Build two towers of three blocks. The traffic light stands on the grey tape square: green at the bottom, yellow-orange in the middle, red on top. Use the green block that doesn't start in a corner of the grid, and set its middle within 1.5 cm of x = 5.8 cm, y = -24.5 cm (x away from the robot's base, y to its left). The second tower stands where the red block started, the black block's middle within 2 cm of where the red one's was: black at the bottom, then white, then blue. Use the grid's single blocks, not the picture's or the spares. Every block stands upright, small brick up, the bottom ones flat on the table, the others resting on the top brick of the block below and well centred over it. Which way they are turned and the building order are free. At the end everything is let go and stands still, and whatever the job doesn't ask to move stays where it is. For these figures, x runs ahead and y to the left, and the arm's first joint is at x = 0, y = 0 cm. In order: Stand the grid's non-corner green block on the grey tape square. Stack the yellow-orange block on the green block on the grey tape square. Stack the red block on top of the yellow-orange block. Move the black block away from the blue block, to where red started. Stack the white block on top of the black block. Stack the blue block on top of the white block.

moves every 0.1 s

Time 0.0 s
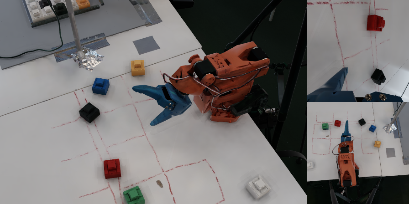C555 R496665352436572473571569516114

R499494498499500499495
R499491495499500497495
R497492490500498494484
R496497486501497490486
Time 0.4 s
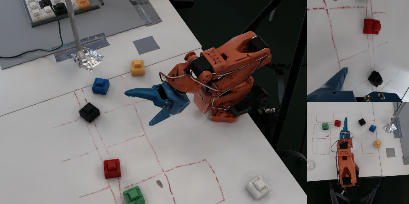C555 R495662350441576472574565518102

R494502480503496485473
R493505474504495482480
R495506465507494478470
R496505459510494477480
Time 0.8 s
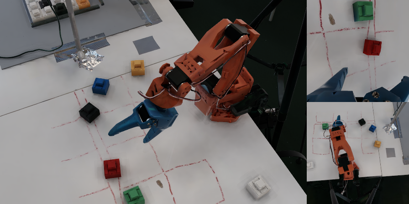C555 R492663337463590475586543528069

R499504458512494479475
R500503459512495482484
R502502464511496486486
R504502468511497488493
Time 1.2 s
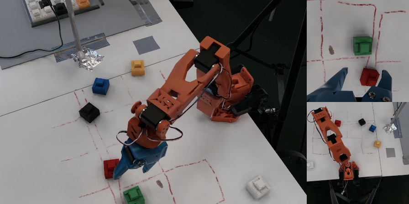C555 R492664321487599490591516539047

R505503477508498492500
R505505484506499495500
R504505493504500496500
R502504496
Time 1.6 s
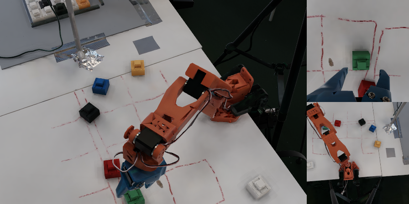C555 R493665315493600496590508542045

R502504500
R502505502502501498500
R502502502
R502501502
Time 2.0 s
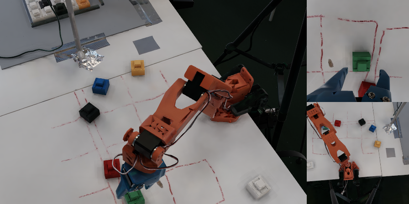C555 R493666315494600497590507542045

R502500501
hold
R502501501
R502501501
R502500501
R502500501
hold
R502501501
R502501501
R502500501
R502500501
R499503503500502500500
R497506506499504500500
R499514506501504499500
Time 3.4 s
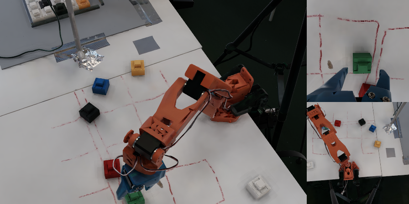C555 R493669315493600497591507541045

R501519504501503499500
R499517502
R498512501501502499500
R495505500500502500475
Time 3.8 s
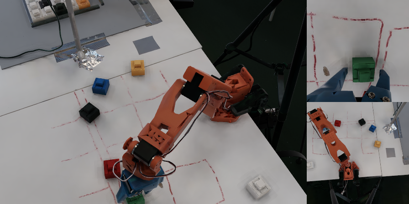C555 R492674316494600498591506540045

R495501501501503499475
R497500501501502499463
R499500501501501499470
R500494501501501499470
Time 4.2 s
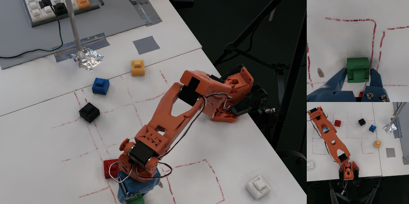C555 R491674315493600497592507539031

R500488500501501499470
R499484500
R500485501
R502493501
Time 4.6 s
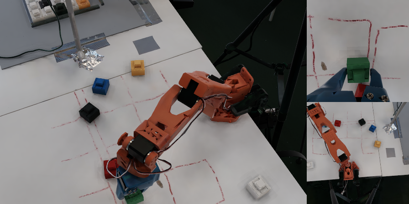C555 R490668314493600497592508539031

R503501501
R502503502
R502501502
hold
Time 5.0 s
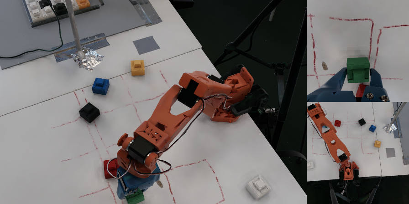C555 R491669315494600498592506539031

hold
R500498500
R500498500
hold
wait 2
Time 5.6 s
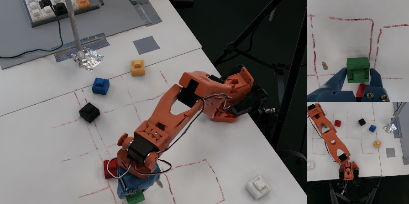C555 R491669315494600498592506539031

R498492505500502500490
R496484509500503500490
R489480529500510500490
R483480545499516501490
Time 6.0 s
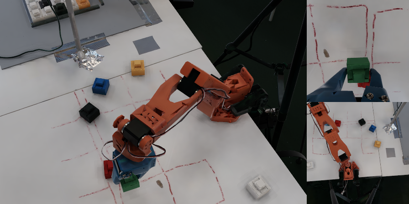C555 R489664320494600498594507532031

R483489560500523501490
R484499565500527501490
R488502569500530500490
R491501569500531500490
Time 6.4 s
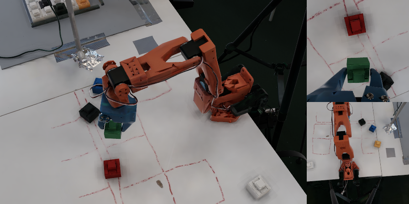C555 R480661349492600501599508488031

R497499568500532500490
R502499569500533500490
R509500568500534501490
R514500568500534501490
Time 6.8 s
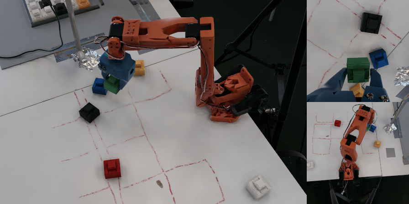C555 R480661378493600505582508443031

R519502566500533500490
R523505565500533500490
R528511561500532499490
R531514558500531500490
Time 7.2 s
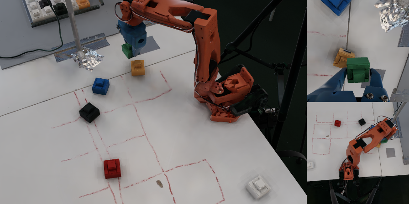C555 R490664404496600507546508411031

R528517547500524500490
R523519536499518499490
R514520519498510499490
R507519508499505499490
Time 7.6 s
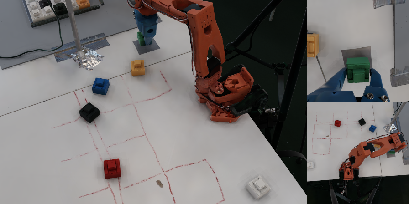C555 R496670418497600509525509404031

R502514501
R502511499
R501505499
R502503499
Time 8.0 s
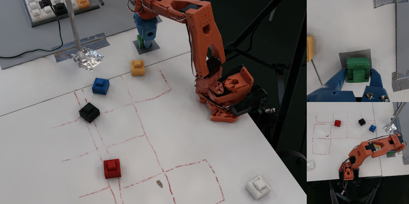C555 R496673418497600509524509403031

R501503499
R501502499
R501502499
R501502499
R501503499
R501503499
R501502499
R501502499
R501502499
R501502499
R501502499
R501502499499501499490
R501502499499502500490
R501504499499502500506
R501507500
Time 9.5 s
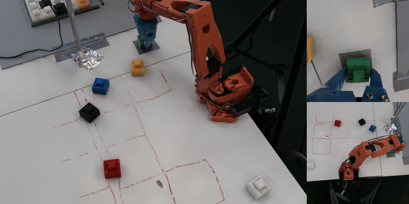C555 R496674418497600509523509403031

R499503498500499500514
R497498496500498500512
R498499495500498500510
R500500494
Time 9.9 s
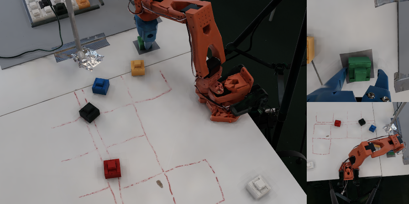C555 R496674417497600509523509403043

R500494495
R498485499
R496479494
R494475489500501500500
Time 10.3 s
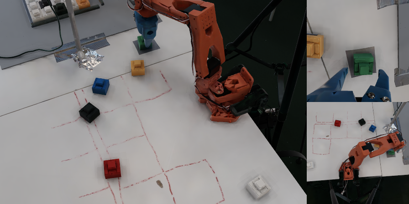C555 R496669415498600507523508403043

R490480471497504499500
R487486456496507498500
R490495454496506497500
R495502460497506497500
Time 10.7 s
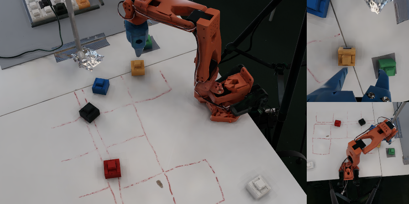C555 R492663399500600504512504401043

R499503474498504497500
R500502486
R500504496
R500506499
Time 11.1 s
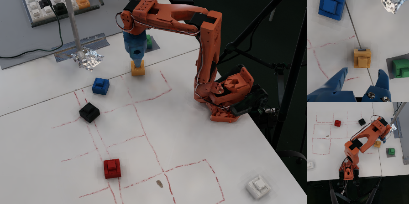C555 R492664394502600503510503401043

R501505500
R501503500
R501501499
hold
R501505499
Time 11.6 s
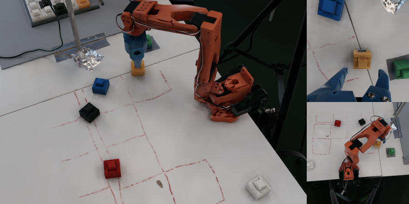C555 R492665394501600503510503401043

R502510498
R502517497
R501522498
R503520502499502497500
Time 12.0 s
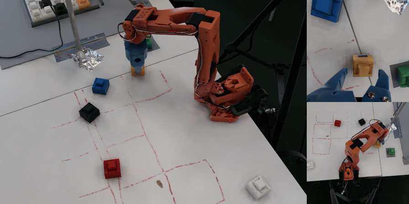C555 R492671394501600504510503401043

R505515506499504497500
R503508507499504499477
R502503506500504499477
R501501504500502499464
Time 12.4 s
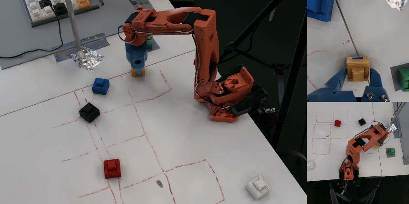C555 R492674396502600503507503400031

R502502503499502499470
R500494502500501499470
R499487502500501500470
R499484502
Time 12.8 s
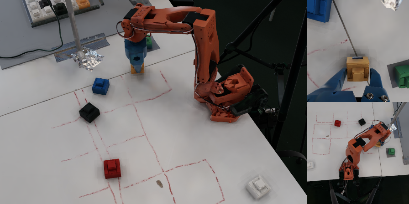C555 R492671397503600503506502400031

R500484501
R500492500
R500500499500499500490
R500502499
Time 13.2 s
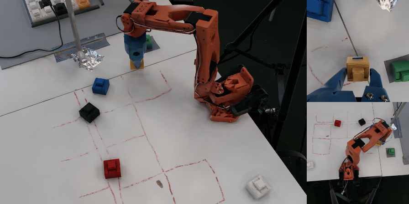C555 R492668397502600503505503400031

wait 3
R501495506499498499490
R503489513499497499490
R506486530500496500490
R510486543500496500490
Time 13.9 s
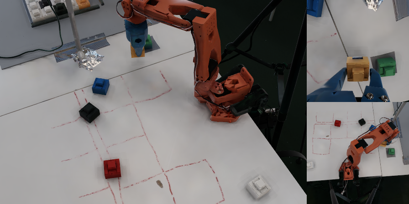C555 R493664405501600503511503401031

R513494542501497500490
R513502536501497501490
R510508521
R506510510
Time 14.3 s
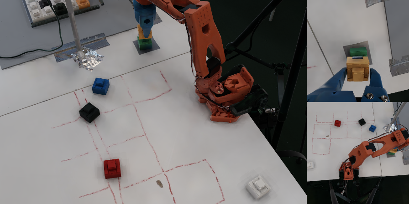C555 R496664418500600505514505401031

R502510502499499499490
R501510500
R500506499
R501503499
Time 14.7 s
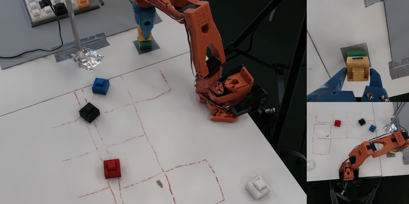C555 R496666418500600505515505401031

hold
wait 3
R500501500500500500506
hold
R498501498500498500514
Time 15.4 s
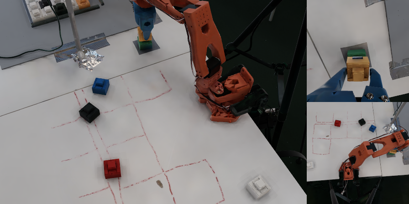C555 R496666418500600505515504401032

R496501496500497500511
R497499495501498500510
R499497495501498501500
R498488497
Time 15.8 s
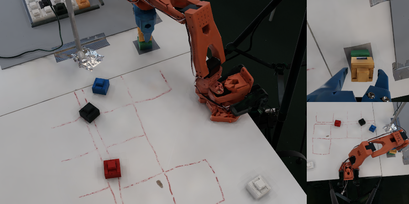C555 R497667416501600504516503401043

R497482498
R488475485501491501500
R479471472501483501500
R471474454502473502500
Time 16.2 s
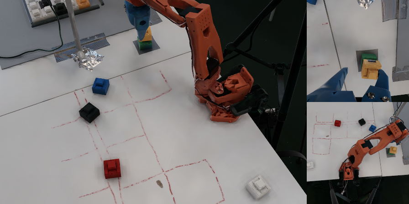C555 R491657408500600505533505406043

R469480443502467503500
R471490436501464502500
R475499435501464501500
R481501432500463500500
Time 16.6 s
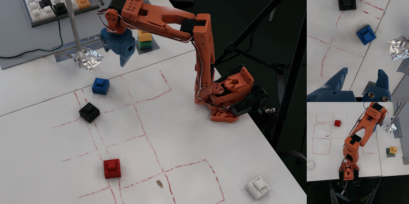C555 R481654385496600505570506429043

R485499431500463500500
R492499430500464501500
R497501430500465502500
R503506431500466500500
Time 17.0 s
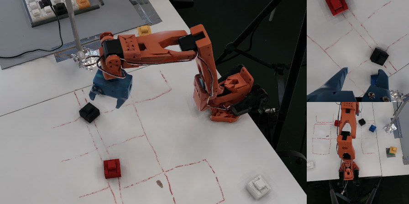C555 R479655353493600502597508479043

R506511432500467499500
R507515444500474500500
R507517456500480500500
R505517475500489500500
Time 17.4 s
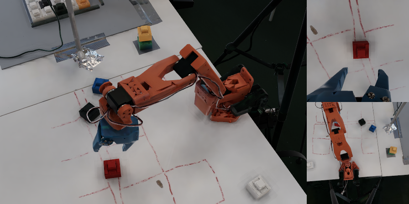C555 R482661332493600499599507513043

R504517488500495499500
R502512497
R501509500
R500505500
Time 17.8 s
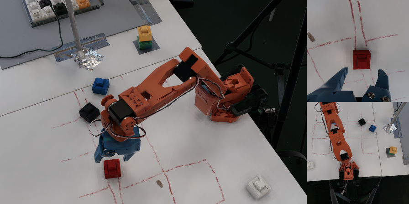C555 R482665330493600499599507515043

hold
hold
hold
hold
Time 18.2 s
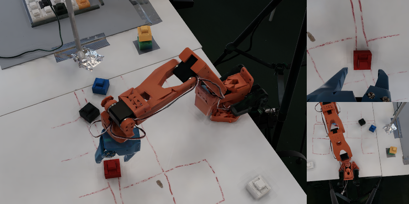C555 R482666330493600499599507515043

R500503500500501500500
R500506500499501501500
R501515499
R503522499501499499500
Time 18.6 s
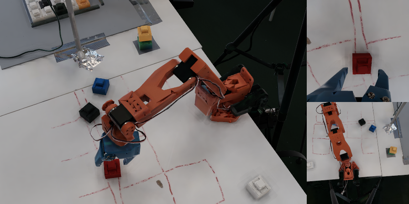C555 R482670330492600498598508515043

R498517501500500500500
R493512504500503500500
R493506504500503500477
R495502502500502500477
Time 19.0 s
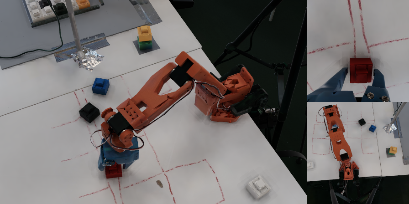C555 R481674330493600499599507514034

R495499501500502500464
R496500502500502500470
R497492501500501500470
R497484500499501501470
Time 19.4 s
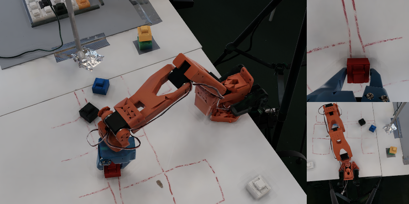C555 R480672330493600499599508513031

R497482500
R499484500
R500490500
R501498500
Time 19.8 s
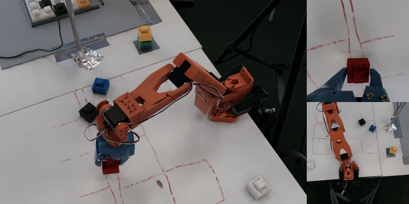C555 R479668330492600499599508513031

R501499500
R500499499
R499498499
R499498500
R499498500
R499498500
hold
R499492507501502499490
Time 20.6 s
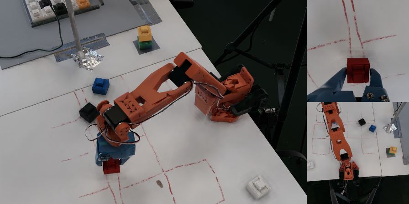C555 R480668330493600499599507513031

R498486514501504499490
R494478534500513500490
R493471550500520501490
R495473563500527500490
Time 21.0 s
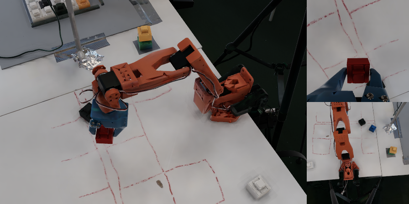C555 R476659345492600501599508491031

R498478566500529500490
R503489568500531501490
R507498567500531501490
R512501566500531501490
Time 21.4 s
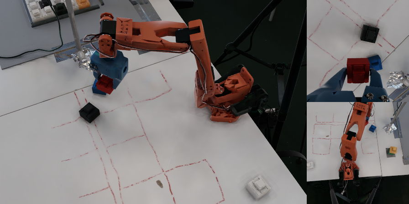C555 R477655370495600504589507454031

R516500566500532501490
R523499564500532500490
R526499562500532500490
R530500558500531500490
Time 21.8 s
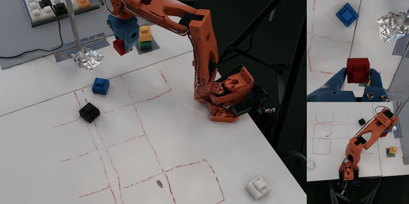C555 R485656400496600506554507416031

R533501554500529500490
R529502543500523500490
R523504533500518500490
R514507518499510499490
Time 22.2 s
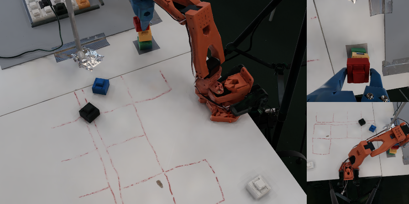C555 R495657417498600507526508404031

R508509508498505499490
R502507502
R500504501500501500490
hold
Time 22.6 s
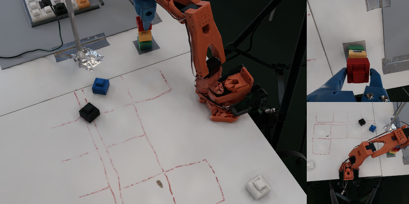C555 R496658418498600507524507403031

hold
hold
hold
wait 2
R501502501500500500506
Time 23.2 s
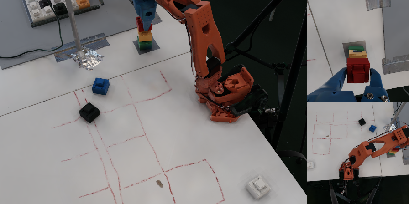C555 R496658418498600507524507403031

R503504501
R501504498500499500514
R497501495500498500511
R498497495500497500510
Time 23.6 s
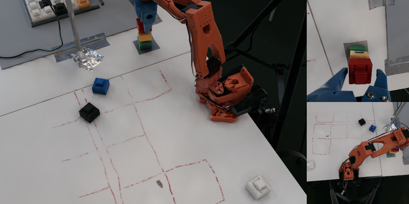C555 R496660417499600506524506403041

R499492496
R498488496501500501500
R498486497500502500500
R486478487504496504500
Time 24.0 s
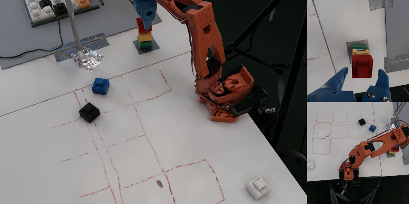C555 R495656416498600507525507403043

R475474475507490508500
R463474459508483510500
R458479449505480510500
R459492441502478507500
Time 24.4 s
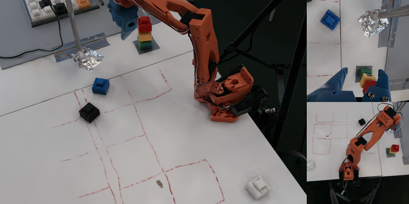C555 R481648398484598512546518413043

R464501438499479504500
R469508436498480501500
R474514436498480498500
R480521447498484496500
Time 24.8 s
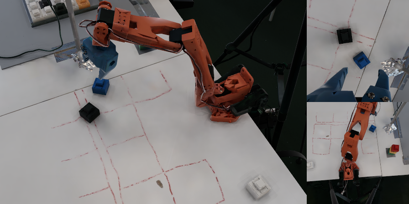C555 R470652372482598504568515429043

R485525457499488495500
R492527474500493493500
R497526486500496492500
R500520497501499494500
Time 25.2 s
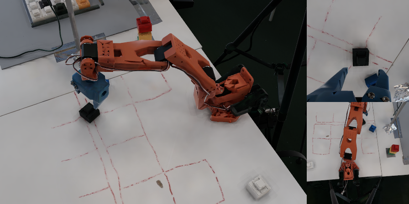C555 R467663363492600503576508435043

R501514500500500496500
R500505500
R501502500
hold
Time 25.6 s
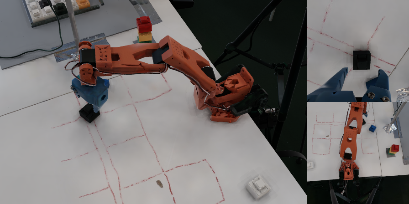C555 R467665362494600503576507435043

hold
hold
hold
R500503500
R500506500500500501500
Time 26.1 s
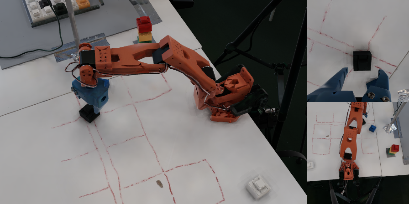C555 R467667362494600503576507435043

R500512499
R499517498500499502500
R498516503500501501500
R497511508500503500500
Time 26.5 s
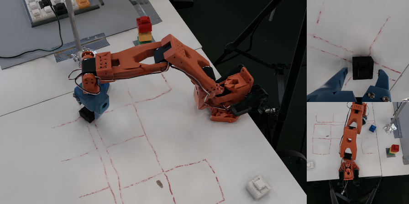C555 R467673363492600503576508435043

R496506507500503500477
R498503506500502499477
R497499504500502500464
R498500504500502499470
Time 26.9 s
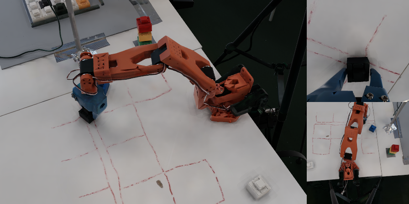C555 R465674364492600503574508434031

R499493502500501499470
R499486502500501499470
R498484501
R499486501500500501490
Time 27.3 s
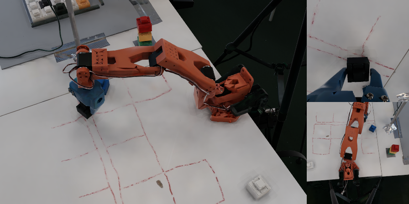C555 R465669364493600503574507433031

R501494500
R501501499
hold
hold
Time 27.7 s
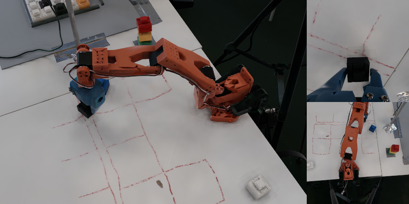C555 R465669364494600503574507433031

hold
hold
hold
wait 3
R502499492500496500490
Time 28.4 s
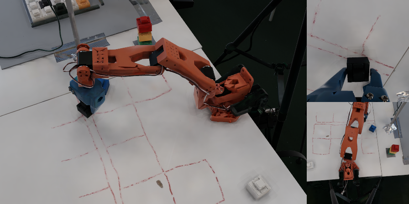C555 R465669364493600503574507433031

R503499485500493500490
R509499465500483500490
R514500449500475500490
R521500442500472500490
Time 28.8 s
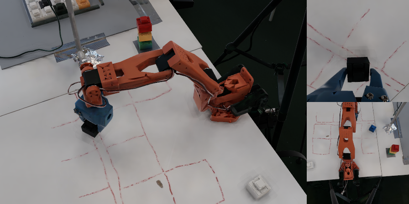C555 R470668349492600501588508452031

R525500442500472500490
R523500452500476500490
R519500463500481500490
R512506480500489499490
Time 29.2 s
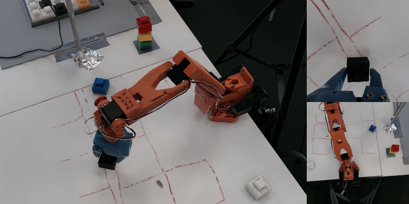C555 R479668331492600499598508480031

R508512489501494499490
R503515498
R501514500
R501510502
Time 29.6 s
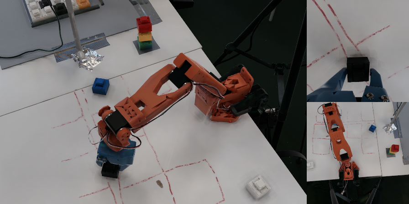C555 R480672330491600498598508482031

R501505501
R501502500
R501503501
R501503501
R501502500
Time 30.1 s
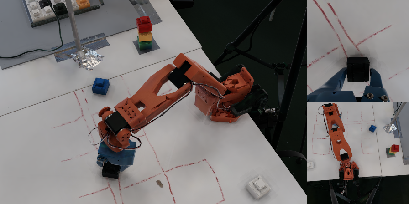C555 R480673330491600498598508483031

R501502500
R501502501
R501502501
R501502501
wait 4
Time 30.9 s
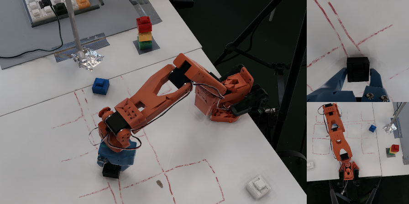C555 R480673330492600499598508483031

R501503499500499499506
R501505499
R501503499500499500514
R502501498500499500511
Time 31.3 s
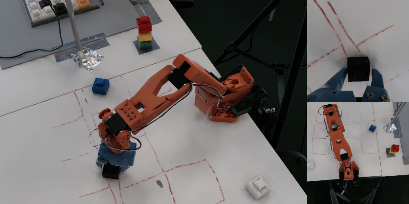C555 R480674330492600499598508483037

R504499498500498500510
R506498498
R503489497499498501500
R500482497
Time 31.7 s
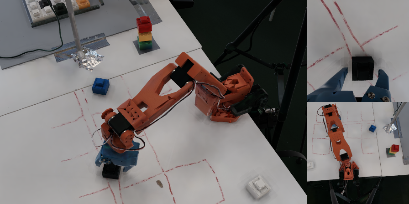C555 R481673330493600499599507485043

R504477496
R508474494499501501500
R526480485499495500500
R542487477498489500500
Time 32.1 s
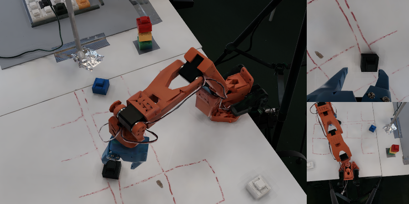C555 R489664326492600497599507491043

R556496476498484500500
R559501477498483500500
R563502481498482499500
R563500485498481499500
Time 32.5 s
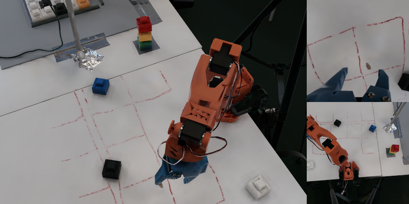C555 R514664318495600493599506515043

R564498491498481499500
R565499495498480498500
R563499501498480498500
R561499506498481498500
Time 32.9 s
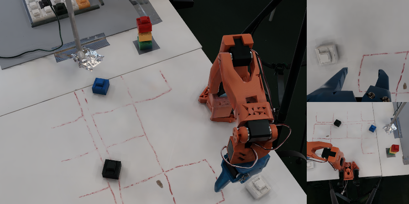C555 R541664317499600490591505542043

R548499507499485498500
R537499506499488499500
R520501504500493499500
R510503504501497500500
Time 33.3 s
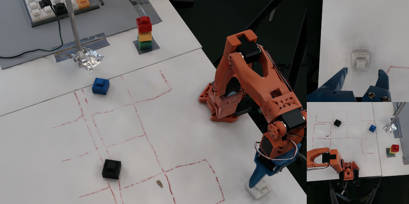C555 R553664320503599490583504555043

R502504501
R500504500
R500503500
R500501501
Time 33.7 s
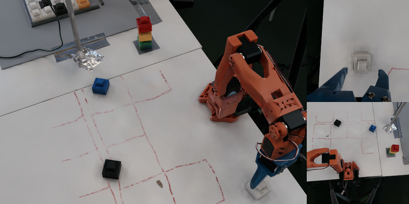C555 R554664320503599489583504555043

hold
hold
R500505501
R501510502
R501516502
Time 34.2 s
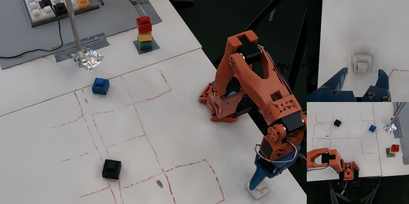C555 R554666320503599489583504555043

R500521502
R496519500501502501500
R492514498501505501500
R493506497500505500477
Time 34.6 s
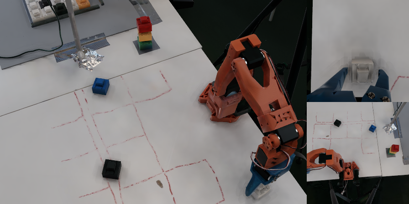C555 R553673319503599489584504553040

R494502497500504500477
R496500497500502500464
R497500498500502500470
R498493498500502500470
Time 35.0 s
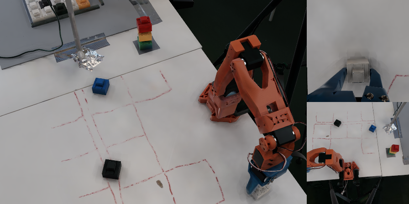C555 R551673319502599489586504551031

R499485498500501500470
R500482498
R500482497
R500492499
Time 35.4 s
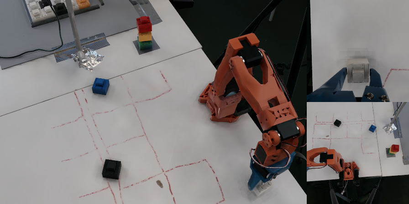C555 R551669319502600491586503551031

R501500499
hold
hold
hold
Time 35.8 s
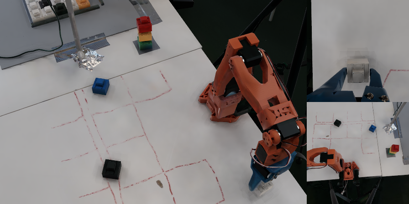C555 R552668318502599489586504551031

hold
R494492499500503500490
R488485497500507500490
R468482494500519500490
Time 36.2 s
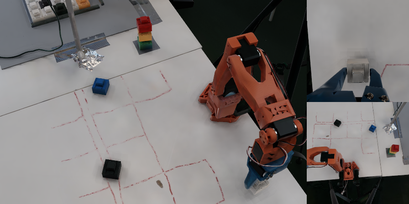C555 R547665318501600491590503544031

R452481492499529500490
R441490496499536500490
R437500500499538500490
R434502506500539500490
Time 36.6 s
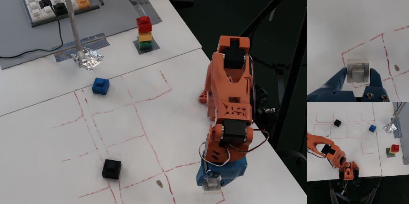C555 R523662316496599490600504494031

R435501511501537500490
R437500516500535500490
R438501521501535500490
R441501525501533500490
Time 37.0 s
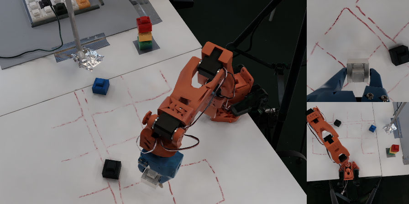C555 R500662320491599492587504451031

R445501527501530499490
R458503523501522500490
R469506518500516500490
R484508511501509499490
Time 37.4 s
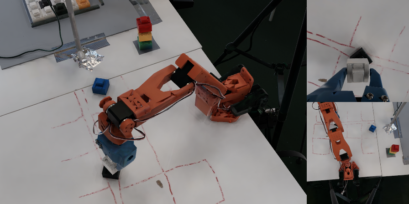C555 R480663329489599496565504424031

R493509506501504499490
R499506501
R499503500500500501490
hold
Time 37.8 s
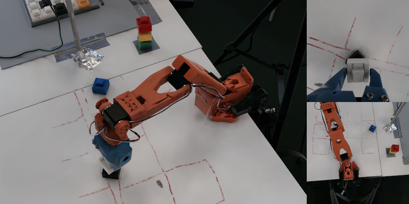C555 R479665329489599496564504423031

hold
hold
hold
R500500500500500500506
R500502500
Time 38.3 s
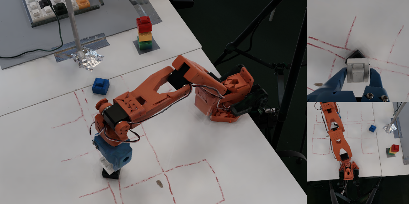C555 R479666329489599497564504423031

R502502497500499500514
R504500495500498500511
R504495494500497500510
R503491493499497501500
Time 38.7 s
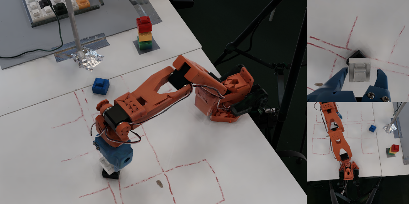C555 R480666329489599497564504424041

R502490495
R502490498501499499500
R499483503499501501500
R497479506497503504500
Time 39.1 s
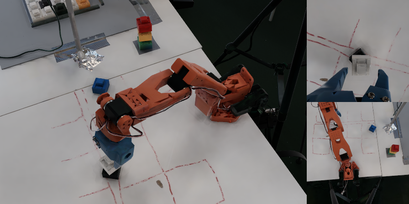C555 R480659328487599495565504424043

R493483517497509504500
R489488527499514502500
R487498545501522497500
R487504557502528496500
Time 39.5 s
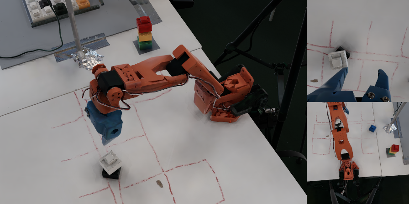C555 R475655341484599496545504411043

R488503564500531498500
R489501563499531501500
R493503562499531501500
R497507559499529502500
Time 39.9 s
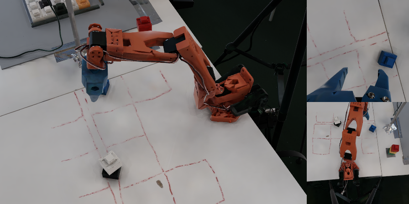C555 R470657367484599503502503400043

R500511547500523502500
R502513536500518501500
R502515520500510500500
R502515510500504499500
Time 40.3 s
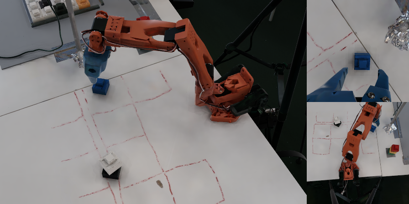C555 R469662380483598506481503402043

R501511502
R500508500
R500505499
R501503499
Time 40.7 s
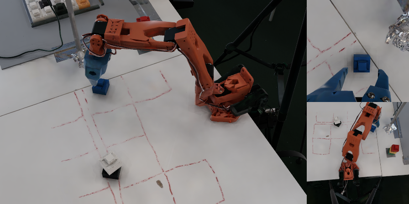C555 R469664380482598506480503402043

R501502499
R501502499
R501502499
hold
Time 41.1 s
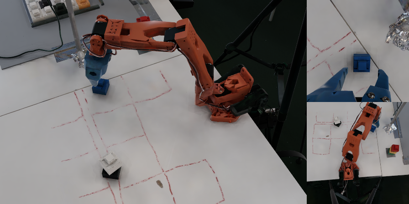C555 R469664380483598506480503402043

hold
hold
hold
R500505500
R500509501
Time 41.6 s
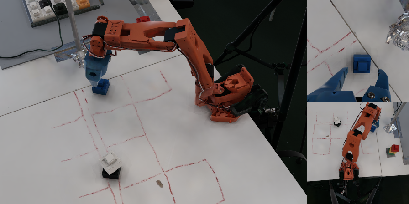C555 R469665380483598506480503402043

R501517498500498499500
R501523495500497498500
R503521501500500498500
R504515507500503499500
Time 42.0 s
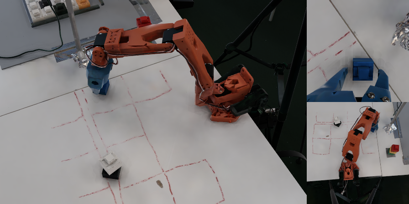C555 R469672381483598506480503402043

R504508508500503499477
R503504507500502498477
R502502505500502499464
R502502504500502499470
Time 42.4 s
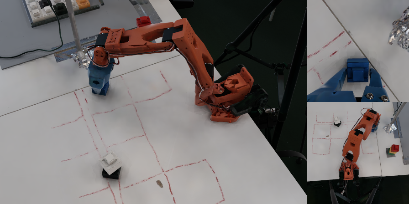C555 R470673382483598507478503403030

R500493503500501499471
R498484502500500500471
R498482502
R499484501
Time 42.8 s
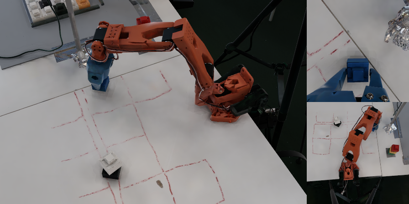C555 R470670383485599506477503403030

R499492500
R500500499
hold
hold
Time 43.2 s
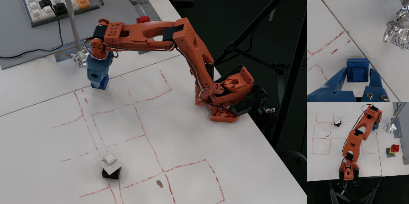C555 R470669383485599507477503403030

R499498500
R499498500
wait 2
R498491492500496501490
R496484483500492501490
R497476462500482500490
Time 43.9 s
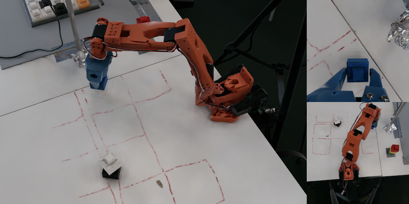C555 R470665378484599506484503401030

R498471445501473500490
R502473434500468500490
R507477431500468500490
R513490431500468500490
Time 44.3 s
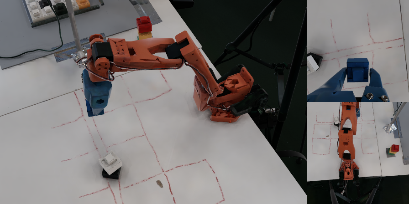C555 R472653351481598498526503404030

R517502433500469500490
R517504446500475500490
R515504459500481500490
R509505476500489499490
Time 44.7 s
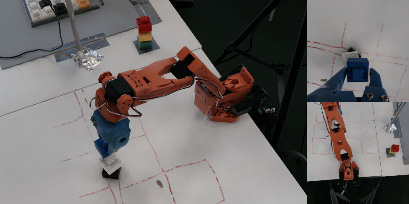C555 R479654331482598491555503417030

R505510488502494497490
R502510497502498498490
R501509500
R500506501
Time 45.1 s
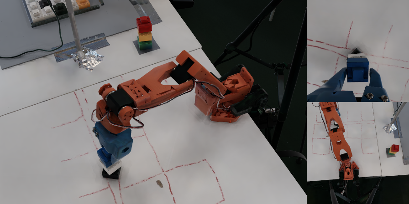C555 R479658329484598493557503418030

hold
hold
hold
R501501499500499500506
R501502498
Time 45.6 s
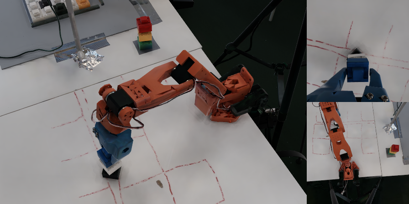C555 R479658329484598492558503418030

R501501497500499500514
R502500497500499500512
R503499496500498500511
R504499495
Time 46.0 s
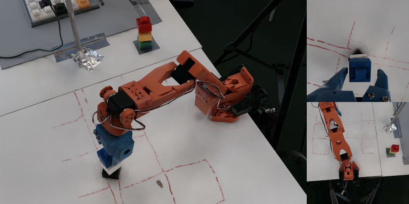C555 R480658328484598492559503419043

R502490496499498501500
R500482497498499503500
R503479501497500505500
R507479504497500504500
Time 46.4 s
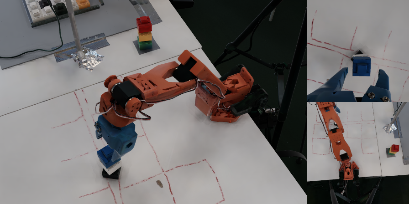C555 R480650328478597487560503420044

R513479509498500502500
R518484512
R523495515502499497500
R525503516503499495500
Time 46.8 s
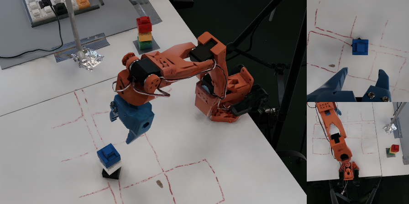C555 R488646334479597488560503420044

R518504510502499496500
R509501504
R503500502
R500500501500500500500
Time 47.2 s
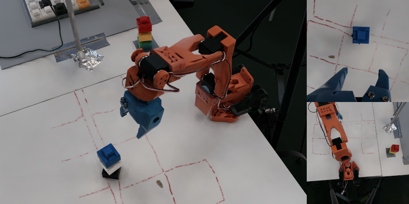C555 R491646336481598489560503420044

hold
hold
hold
hold
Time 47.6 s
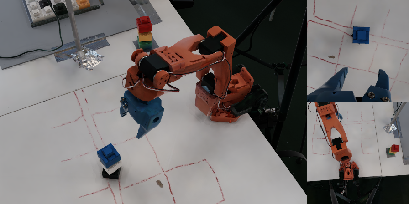C555 R491646336481598489560503420044

hold
hold
hold
hold
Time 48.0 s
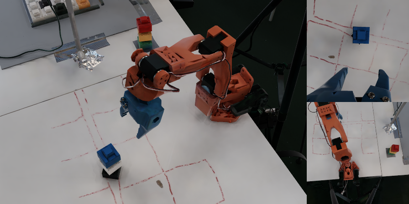C555 R491646336481598489560503420044

hold
hold
hold
hold
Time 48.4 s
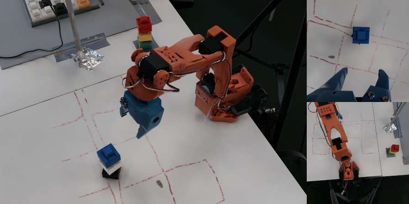C555 R491646336481598489560503420044

done
